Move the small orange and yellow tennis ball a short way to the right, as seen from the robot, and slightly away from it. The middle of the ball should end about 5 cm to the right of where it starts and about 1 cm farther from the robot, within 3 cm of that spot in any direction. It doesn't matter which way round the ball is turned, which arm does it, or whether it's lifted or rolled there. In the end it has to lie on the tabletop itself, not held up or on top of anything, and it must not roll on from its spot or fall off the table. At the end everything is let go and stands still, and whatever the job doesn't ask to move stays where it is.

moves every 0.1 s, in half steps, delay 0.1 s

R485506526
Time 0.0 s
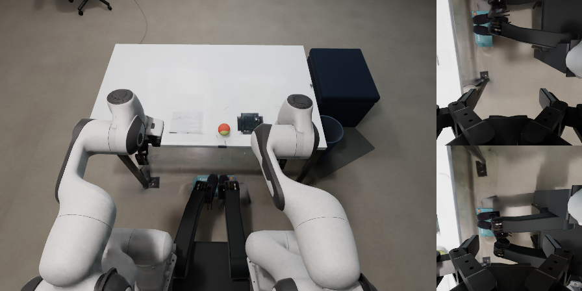C560 R554718363499600500497500400085e552650243 L431715368499600502495502400085e426649246

R471512550
R457518572
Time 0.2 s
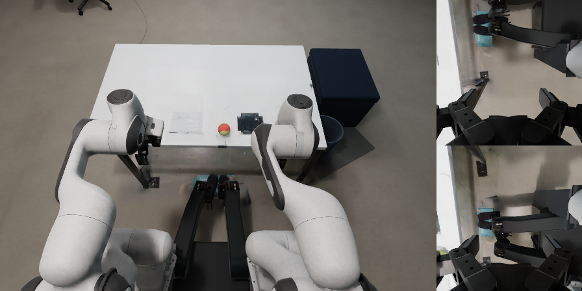C560 R554718364499600500497500400085e552649244 L431715368499600502495502400085e426649246

R445524586
R438530593
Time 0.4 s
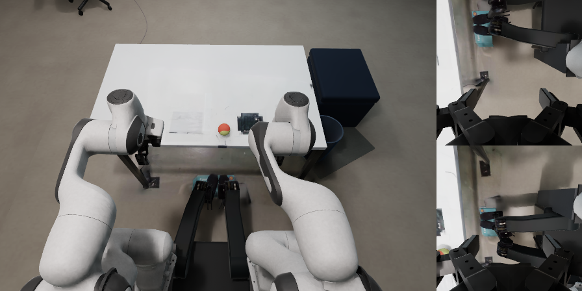C560 R551719370500600502498502400085e552647249 L431715368499600502495502400085e426649246

R438530595
R440532595
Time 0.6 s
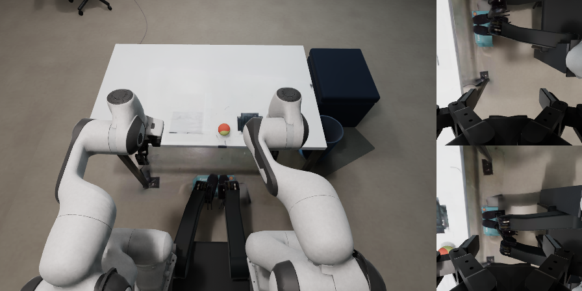C560 R548721374500600501498501400085e552645254 L431715368499600502495502400085e426649246

R440532595
R442532595
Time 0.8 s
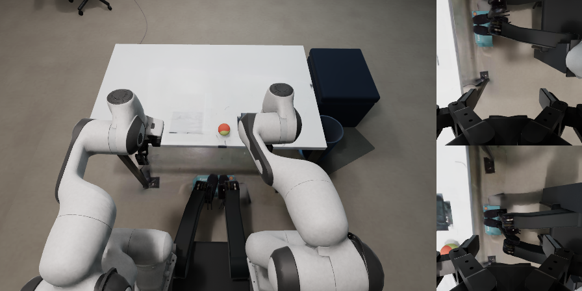C560 R545723380500600501498501400085e552643261 L431715368499600502495502400085e426649246

R440534595
R440536593
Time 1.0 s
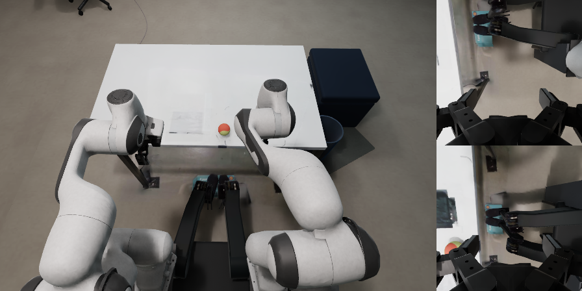C560 R540725388500600501498501400085e551641270 L431715368499600502495502400085e426649246

R440538593
R442542591
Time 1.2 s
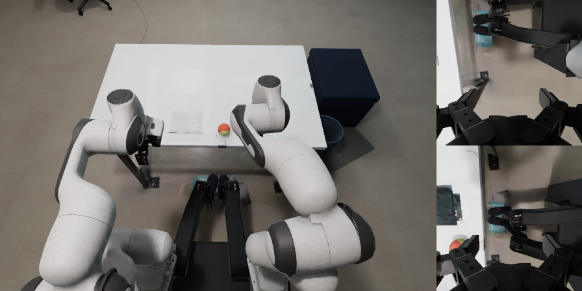C560 R538727393500600501498501400085e551640275 L431715368499600502495502400085e426649246

R442544591
R444546590
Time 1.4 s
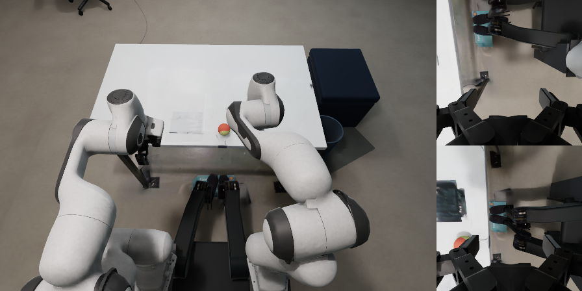C560 R534730399500600501498501400085e550640282 L431715368499600502495502400085e426649246

R444548590
R446552590
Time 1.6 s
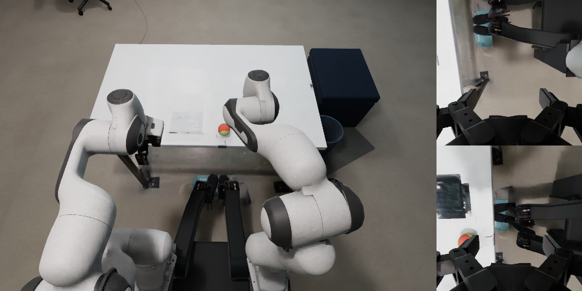C560 R530733404499600500498500400085e550641289 L431715368499600502495502400085e426649246

R448554590
R452558589
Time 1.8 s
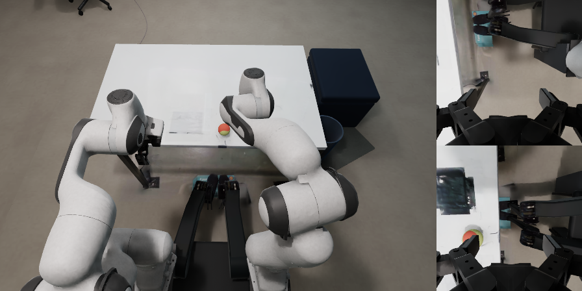C560 R527736410498600500497500400085e549642296 L431715368499600502495502400085e426649246

R454560589
R455562587
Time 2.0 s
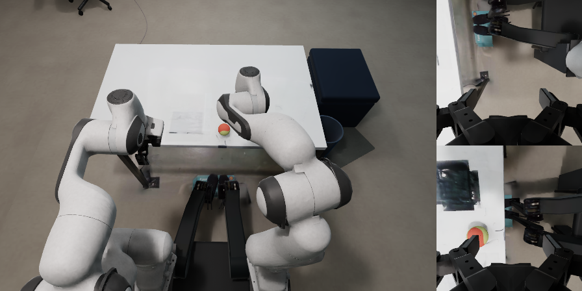C560 R523739415497600500497500400085e549643302 L431715368499600502495502400085e426649246

R455566585
R455568585499502494500
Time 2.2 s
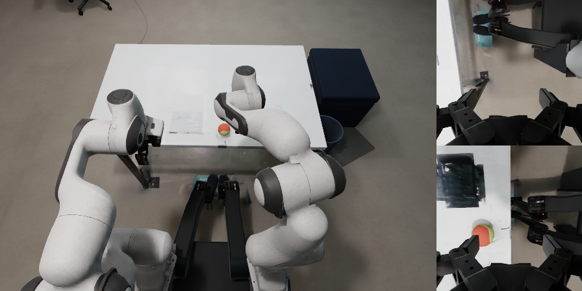C560 R520743421497600500497500400085e548645309 L431715368499600502495502400085e426649246

R457570583
R457574581
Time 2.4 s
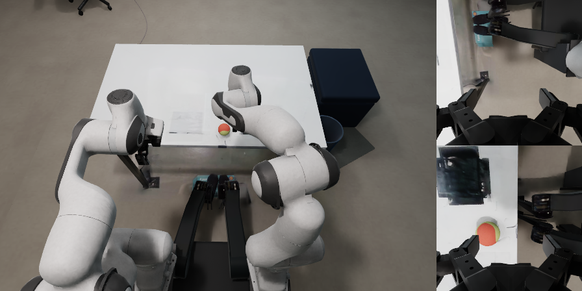C560 R517748426498600499497499400085e547648315 L431715368499600502495502400085e426649246

R458578578
R464576574
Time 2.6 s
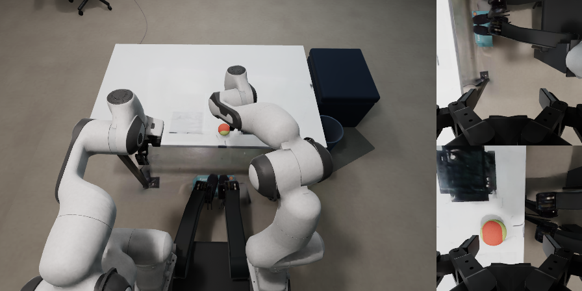C560 R514753430499600499497499400085e546651321 L431715368499600502495502400085e426649246

R472560558
R477554552
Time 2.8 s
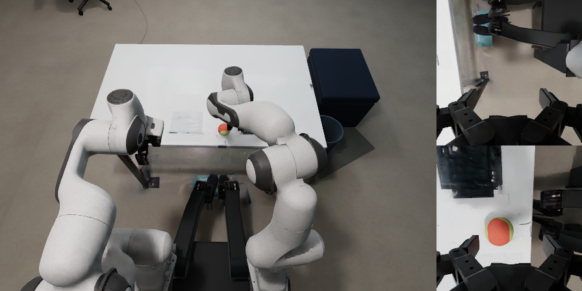C560 R512758434499600499497499400085e545654326 L431715368499600502495502400085e426649246

R482546543
R483542539
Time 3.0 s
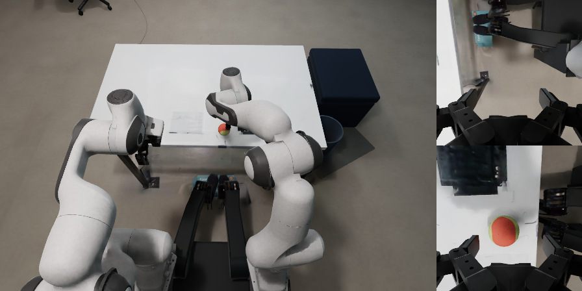C560 R510762438499600499497499400085e544657331 L431715368499600502495502400085e426649246

R485538534
R486536530
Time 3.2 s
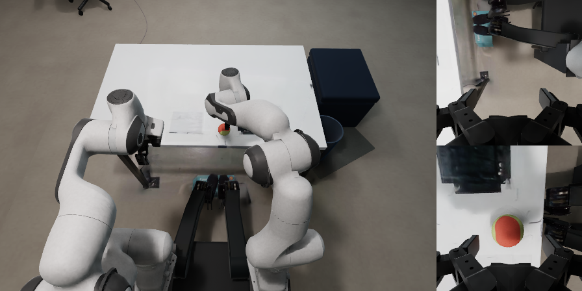C560 R510764439499600499497499400085e544659332 L431715368499600502495502400085e426649246

R489532526
R491528523
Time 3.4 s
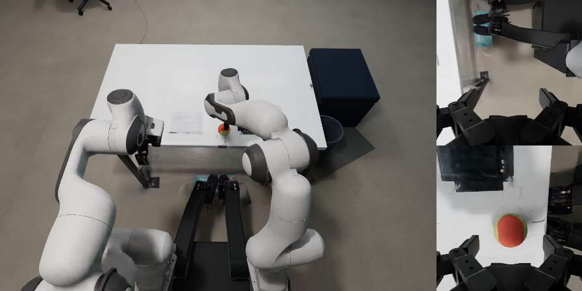C560 R509765440499600499497498400085e543660334 L431715368499600502495502400085e426649246

R493526523
R493526523
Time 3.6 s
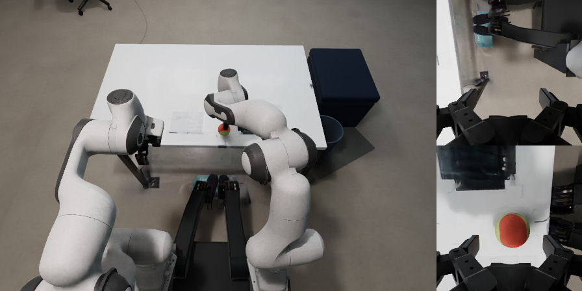C560 R508767441498600498497498400085e543661335 L431715368499600502495502400085e426649246

R493526521
R495522519
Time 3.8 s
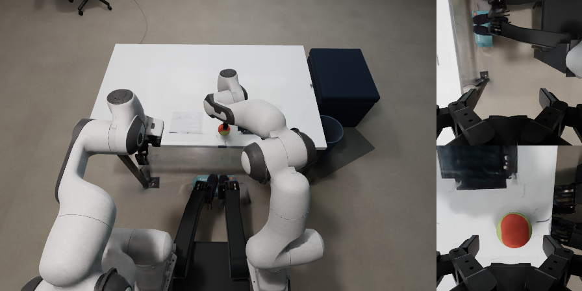C560 R508768442498600498497498400085e543662336 L431715368499600502495502400085e426649246

R496518515
R498514512
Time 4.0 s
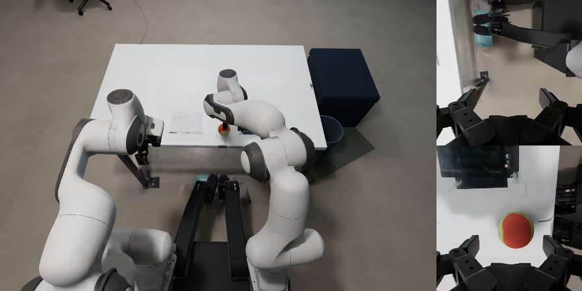C560 R507769443498600498497498400085e542663337 L431715368499600502495502400085e426649246

R498512512
R498510512
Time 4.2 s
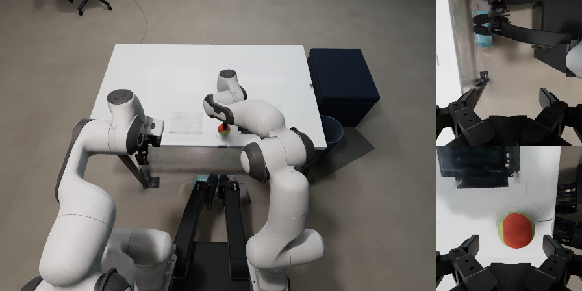C560 R507769443498600498497498400085e542663337 L431715368499600502495502400085e426649246

R497510510
R499510508
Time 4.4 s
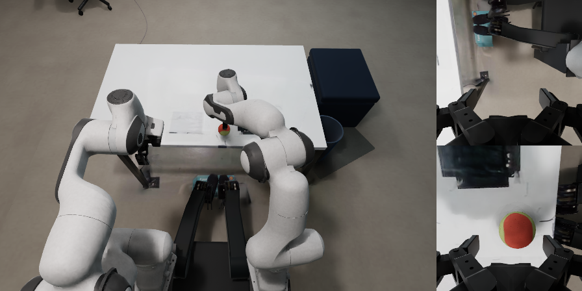C560 R507769443499600499497499400085e542663337 L431715368499600502495502400085e426649246

R499508506
R503506504
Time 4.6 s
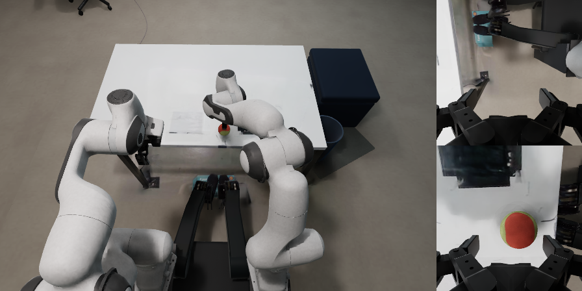C560 R507770444500600499497499400085e542664338 L431715368499600502495502400085e426649246

R503502504
hold
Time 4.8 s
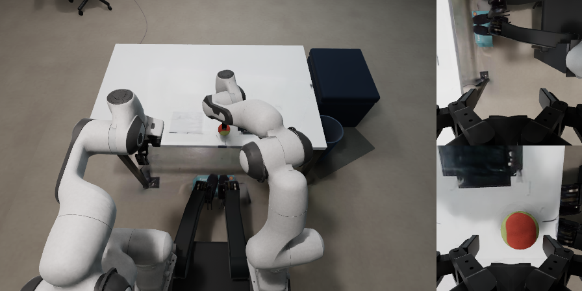C560 R507771444500600499496499400085e542665338 L431715368499600502495502400085e426649246

hold
hold
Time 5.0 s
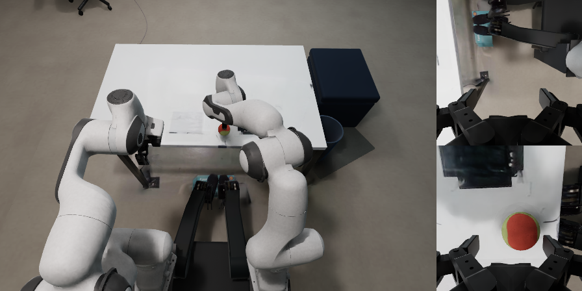C560 R507771445500600499496499400085e542665338 L431715368499600502495502400085e426649246

hold
R499498496
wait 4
R500514482
R498528468
R498528468
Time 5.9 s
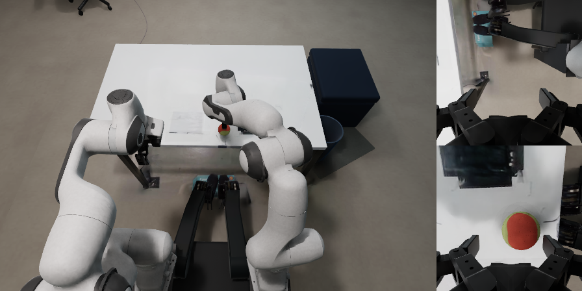C560 R507771444500600499496499400085e542665338 L431715368499600502495502400085e426649246

R498536472
R501536480
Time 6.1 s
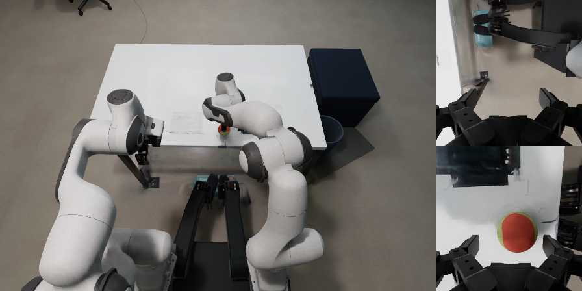C560 R506774442500600499497499400085e541665338 L431715368499600502495502400085e426649246

R502536486
R503534492
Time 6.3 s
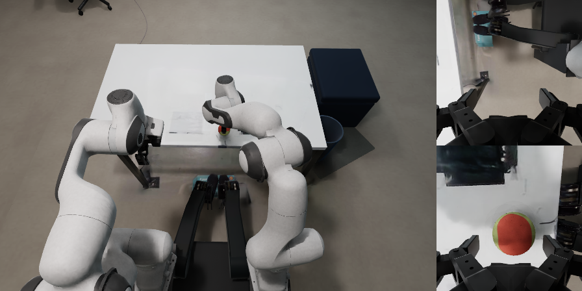C560 R506776441500600499497499400085e541665338 L431715368499600502495502400085e426649246

R503530495
R502528498
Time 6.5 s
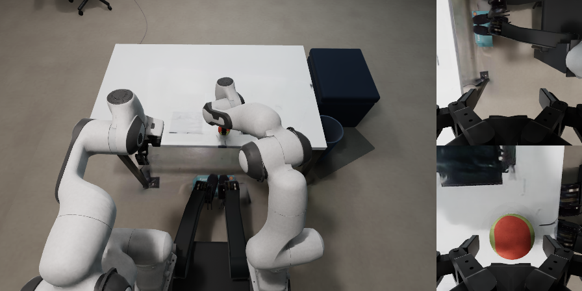C560 R506778441500600499497499400085e541665339 L431715368499600502495502400085e426649246

R502526498
R500526498
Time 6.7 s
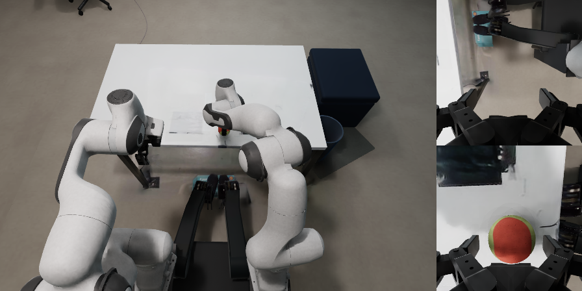C560 R507780441500600499497499400085e541666339 L431715368499600502495502400085e426649246

R500522498
R500520498
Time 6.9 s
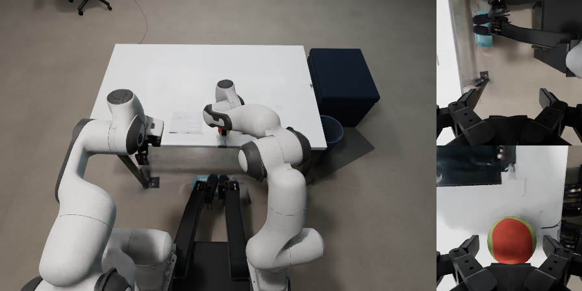C560 R507782440500600499497499400085e541666340 L431715368499600502495502400085e426649246

R500518498
R502514498502500500460
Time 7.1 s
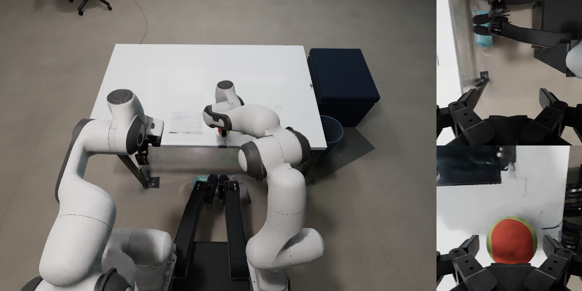C560 R506783440500600499497499400085e541667340 L431715368499600502495502400085e426649246

R502510498502500500460
R502508498502500500460
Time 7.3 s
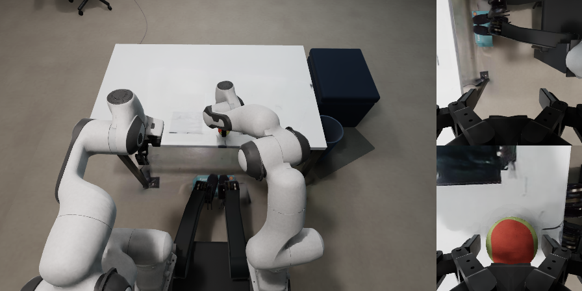C560 R506783440500600499497499400077e541667340 L431715368499600502495502400085e426649246

R502506498502500500460
R502506498502500500460
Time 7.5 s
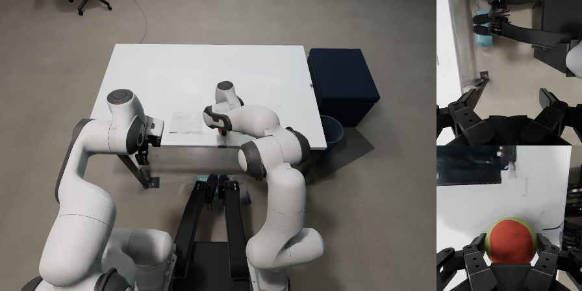C560 R506783441500600499497499400063e541667340 L431715368499600502495502400085e426649246

R502506498502500500460
R501506496502500500460
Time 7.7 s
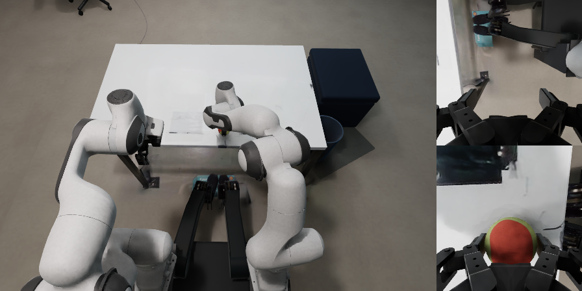C560 R506783441500600499497499400063e541667340 L431715368499600502495502400085e426649246

R501506496
R501506496
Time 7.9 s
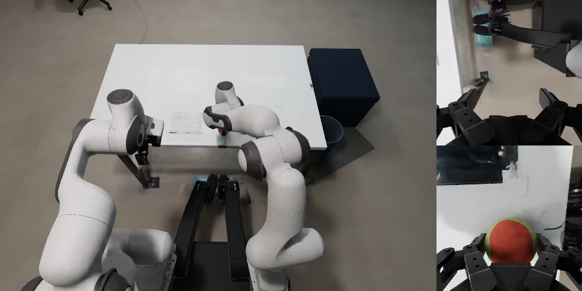C560 R506783441500600500497500400063e541667340 L431715368499600502495502400085e426649246

R501506496
R501506496
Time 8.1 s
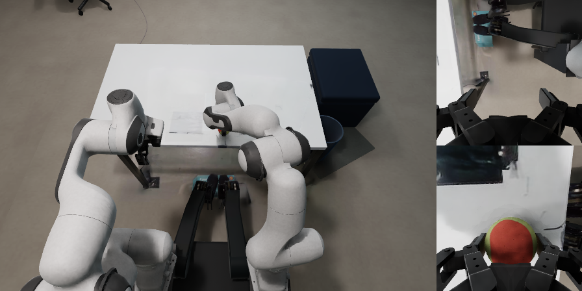C560 R506783441500600500497500400063e541667340 L431715368499600502495502400085e426649246

R501506496
R501506496
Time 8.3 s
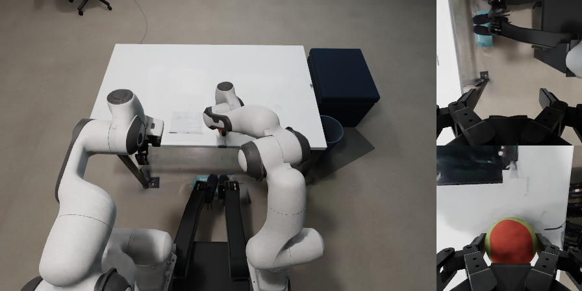C560 R506783441500600501497501400063e541666340 L431715368499600502495502400085e426649246

R501506496
R501506496
R501506496
R501506496
R501506496
R501506496
R501506496
R501506496
R501506496
R501506496
R501506496
R512484496
R524464499
R543462502
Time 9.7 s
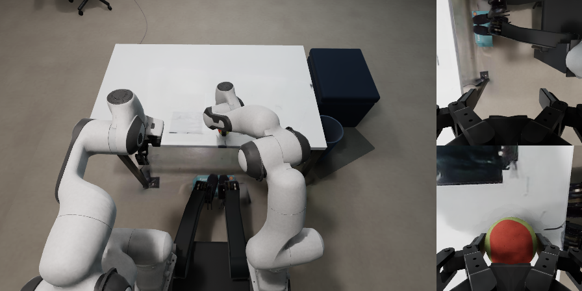C560 R507783441500600501497501400063e541666340 L431715368499600502495502400085e426649246

R555462505
R551464501
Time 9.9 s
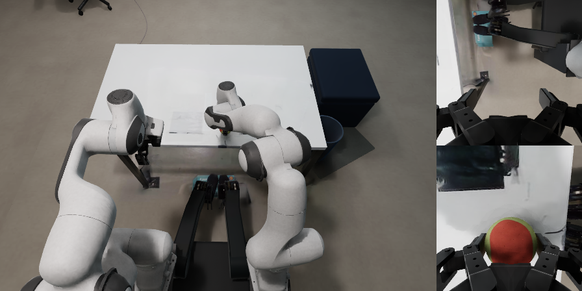C560 R509782442501600501496501400063e542666340 L431715368499600502495502400085e426649246

R544478498
R532488496496496503490
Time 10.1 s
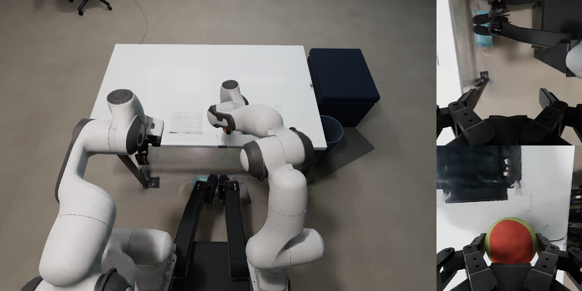C560 R513781443501600502495502400063e543665339 L431715368499600502495502400085e426649246

R524494495496496503490
R518496496496496503490
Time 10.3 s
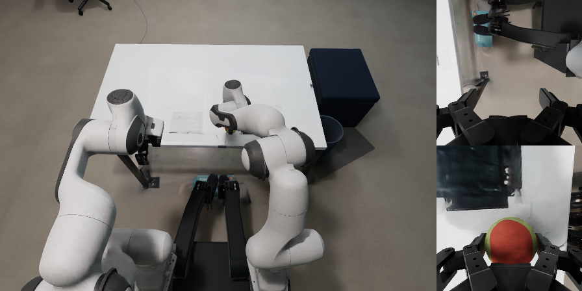C560 R516782442501600501494501400063e544665339 L431715368499600502495502400085e426649246

R514496500496494503490
R512494502499494504490
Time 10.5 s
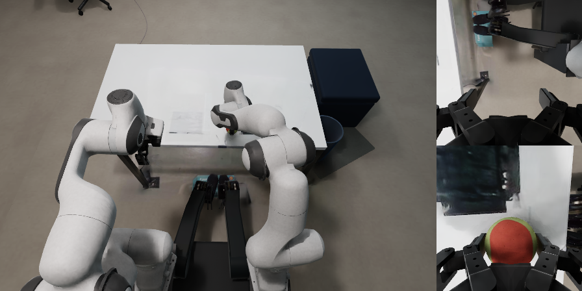C560 R517783442502600501494501400063e544665339 L431715368499600502495502400085e426649246

R509498505499494504490
R505502505499496504490
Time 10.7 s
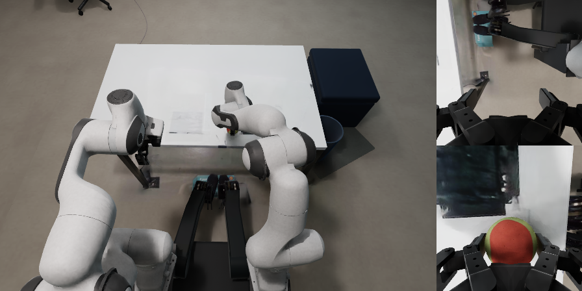C560 R518783442502600500495500400063e544665339 L431715368499600502495502400085e426649246

R503502506499496504490
R501502506499496504490
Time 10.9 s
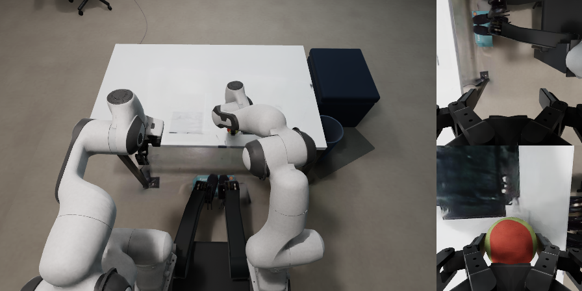C560 R519783442502600500495500400063e544665339 L431715368499600502495502400085e426649246

R501502506499496504490
R501502506499496504490
R501502506499496504490
R501502506499496504490
R501502506
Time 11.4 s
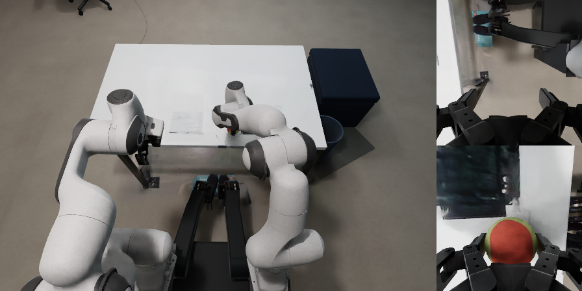C560 R519783442502600500495500400063e544665339 L431715368499600502495502400085e426649246

R501502506
R497502505
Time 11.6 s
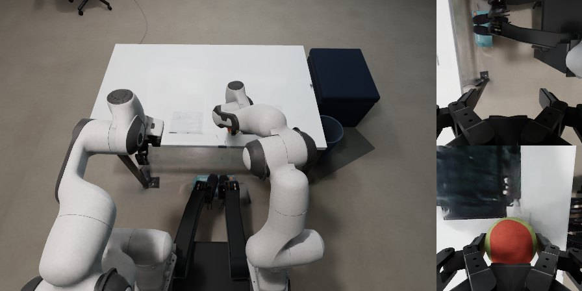C560 R519783442502600500496500400063e545665339 L431715368499600502495502400085e426649246

R494502503
R492502503
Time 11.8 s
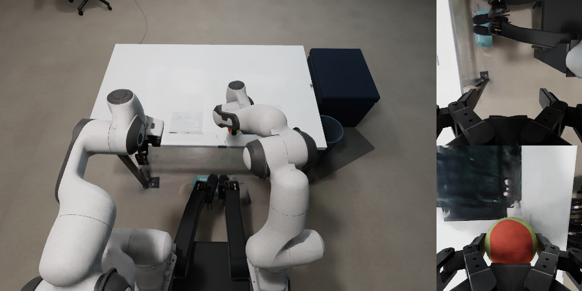C560 R520783442501600500497500400063e545665340 L431715368499600502495502400085e426649246

R492502503
R492502503
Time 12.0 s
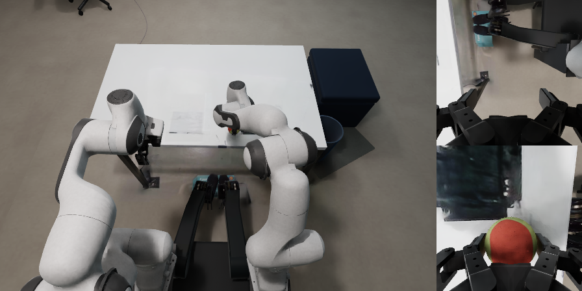C560 R520783442501600500497500400063e545665340 L431715368499600502495502400085e426649246

R492502501
R494502501
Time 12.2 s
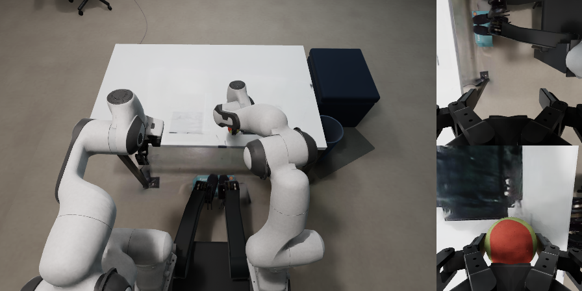C560 R520783442500600500496500400063e545665340 L431715368499600502495502400085e426649246

R494502499
R494502499500500500522
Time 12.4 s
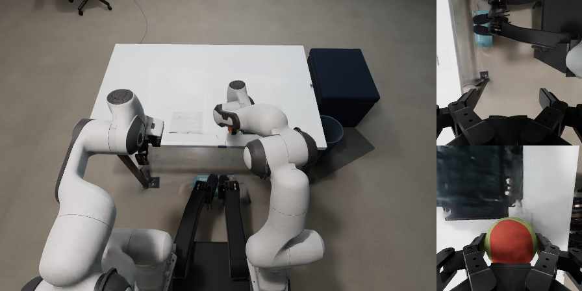C560 R520783443500600500496500400063e545666340 L431715368499600502495502400085e426649246

R494502499498500500522
R496502499498500500522
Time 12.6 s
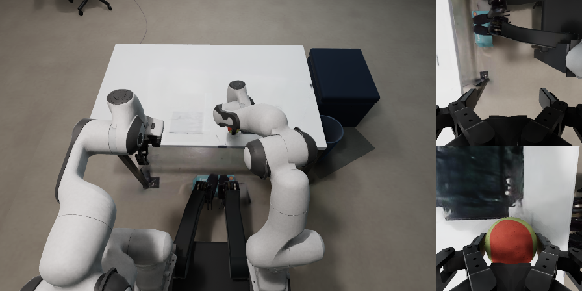C560 R519784443500600500496500400067e545666340 L431715368499600502495502400085e426649246

R496498501500500500515
R500490502502500500506
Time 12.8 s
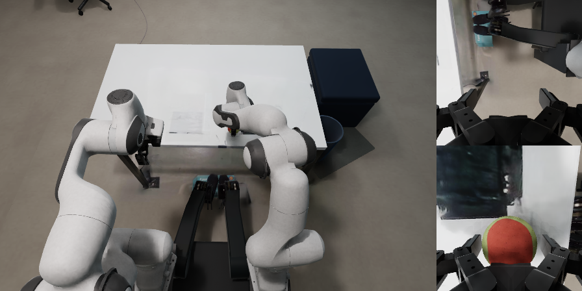C560 R519785442500600499497499400082e545666341 L431715368499600502495502400085e426649246

R502484502
R504484499
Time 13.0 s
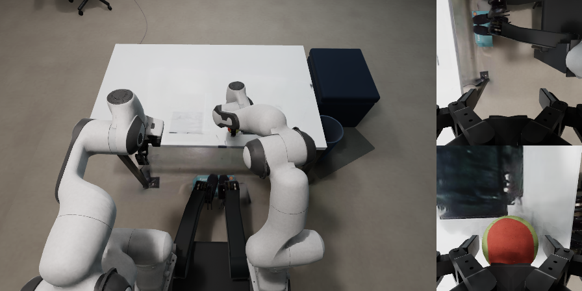C560 R518785443500600499497499400085e545667341 L431715368499600502495502400085e426649246

R504488497
R503490494
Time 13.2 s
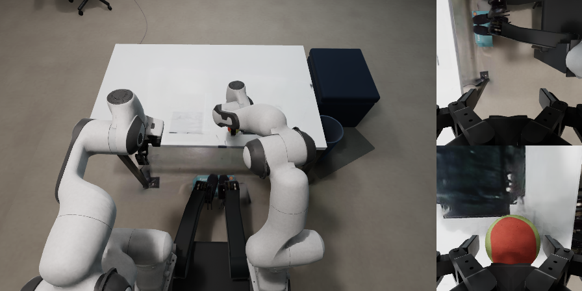C560 R518785443499600500497500400085e545667341 L431715368499600502495502400085e426649246

R503492494
R505494491
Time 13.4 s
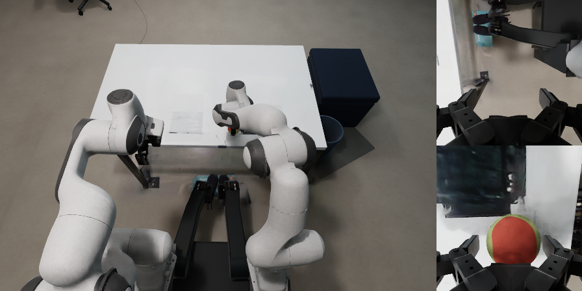C560 R518784444499600500497500400085e545667341 L431715368499600502495502400085e426649246

R505498491
R505458489
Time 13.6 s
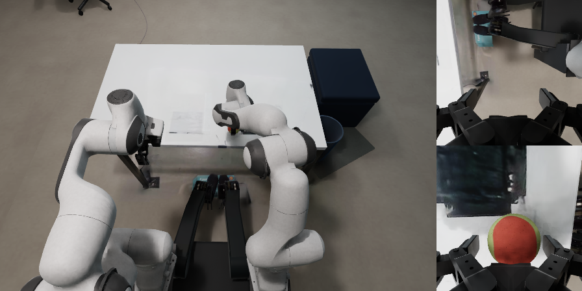C560 R518783444499600501497501400085e545666340 L431715368499600502495502400085e426649246

R503418492
R503374494
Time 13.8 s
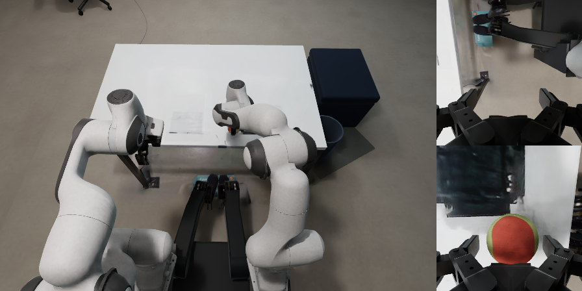C560 R519782443500600501497501400085e545665339 L431715368499600502495502400085e426649246

R501344494
R499380496
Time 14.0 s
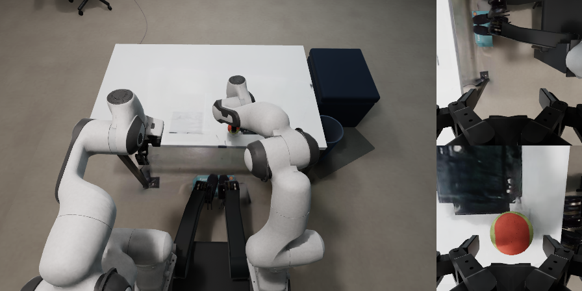C560 R519773443500600501496501400085e545662336 L431715368499600502495502400085e426649246

R498430498
R498478498
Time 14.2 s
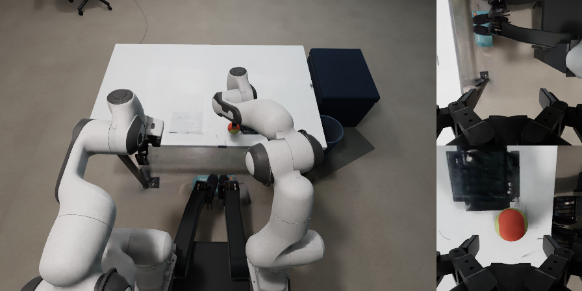C560 R519762442500600502496502400085e546658332 L431715368499600502495502400085e426649246

R496510501
R496518503
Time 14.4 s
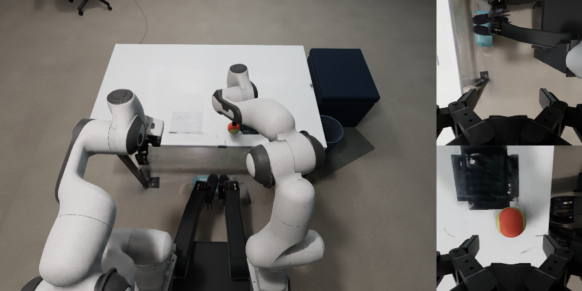C560 R519759442500600502496502400085e546657331 L431715368499600502495502400085e426649246

R497516505
R497510506
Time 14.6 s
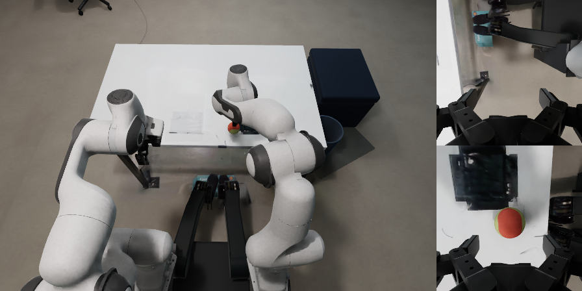C560 R519760442500600501496501400085e546657331 L431715368499600502495502400085e426649246

R497504506
R497498508
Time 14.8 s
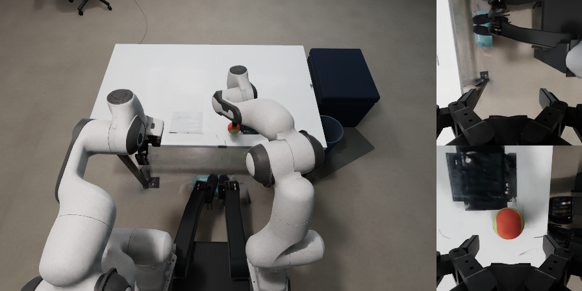C560 R519761441500600500497500400085e546658331 L431715368499600502495502400085e426649246

R497496508
R499496506
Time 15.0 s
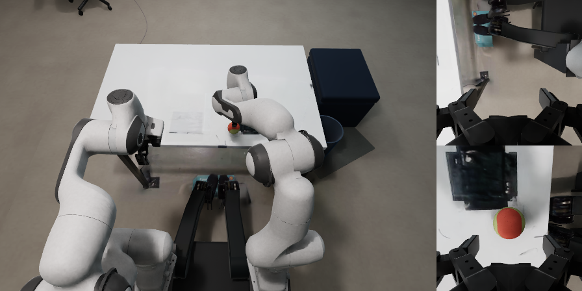C560 R519761442500600500497500400085e546658332 L431715368499600502495502400085e426649246

R501498504
hold
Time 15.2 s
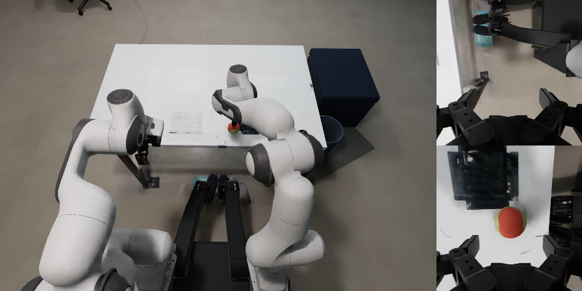C560 R519761442500600500497500400085e546658332 L431715368499600502495502400085e426649246

hold
hold
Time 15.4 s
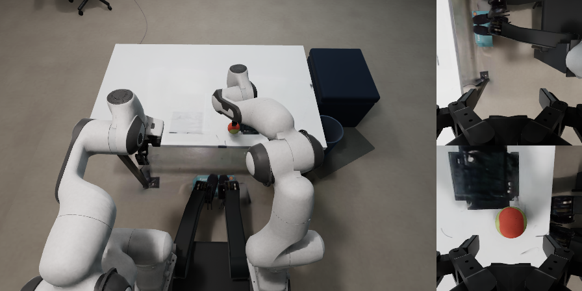C560 R519761443500600500497500400085e546659332 L431715368499600502495502400085e426649246

hold
hold
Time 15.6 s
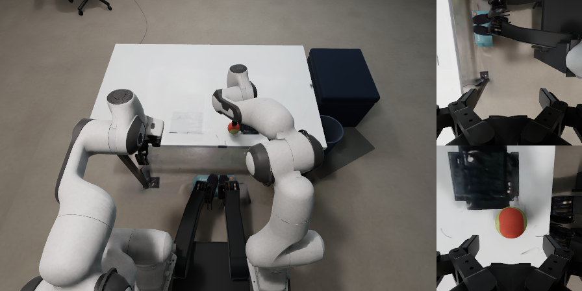C560 R519761443500600500497500400085e546659332 L431715368499600502495502400085e426649246

hold
hold
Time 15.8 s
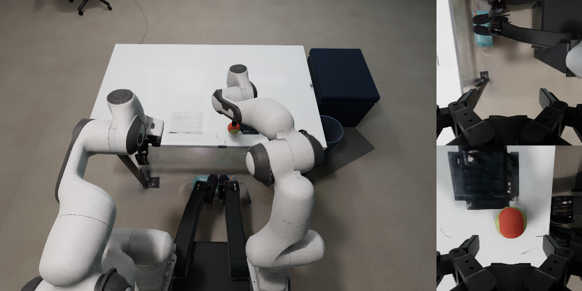C560 R519761443500600500497500400085e546659332 L431715368499600502495502400085e426649246

hold
hold
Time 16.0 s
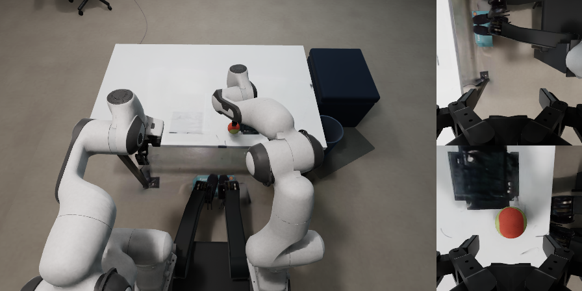C560 R519761443500600500497500400085e546659332 L431715368499600502495502400085e426649246

hold
hold
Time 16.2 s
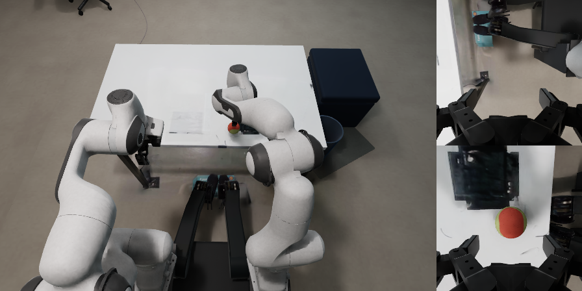C560 R519761443500600500497500400085e546659332 L431715368499600502495502400085e426649246

hold
hold
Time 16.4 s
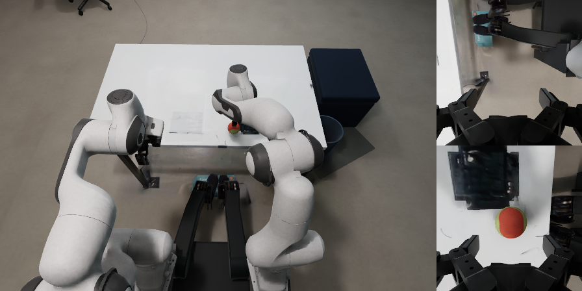C560 R519761443500600500497500400085e546659332 L431715368499600502495502400085e426649246

done
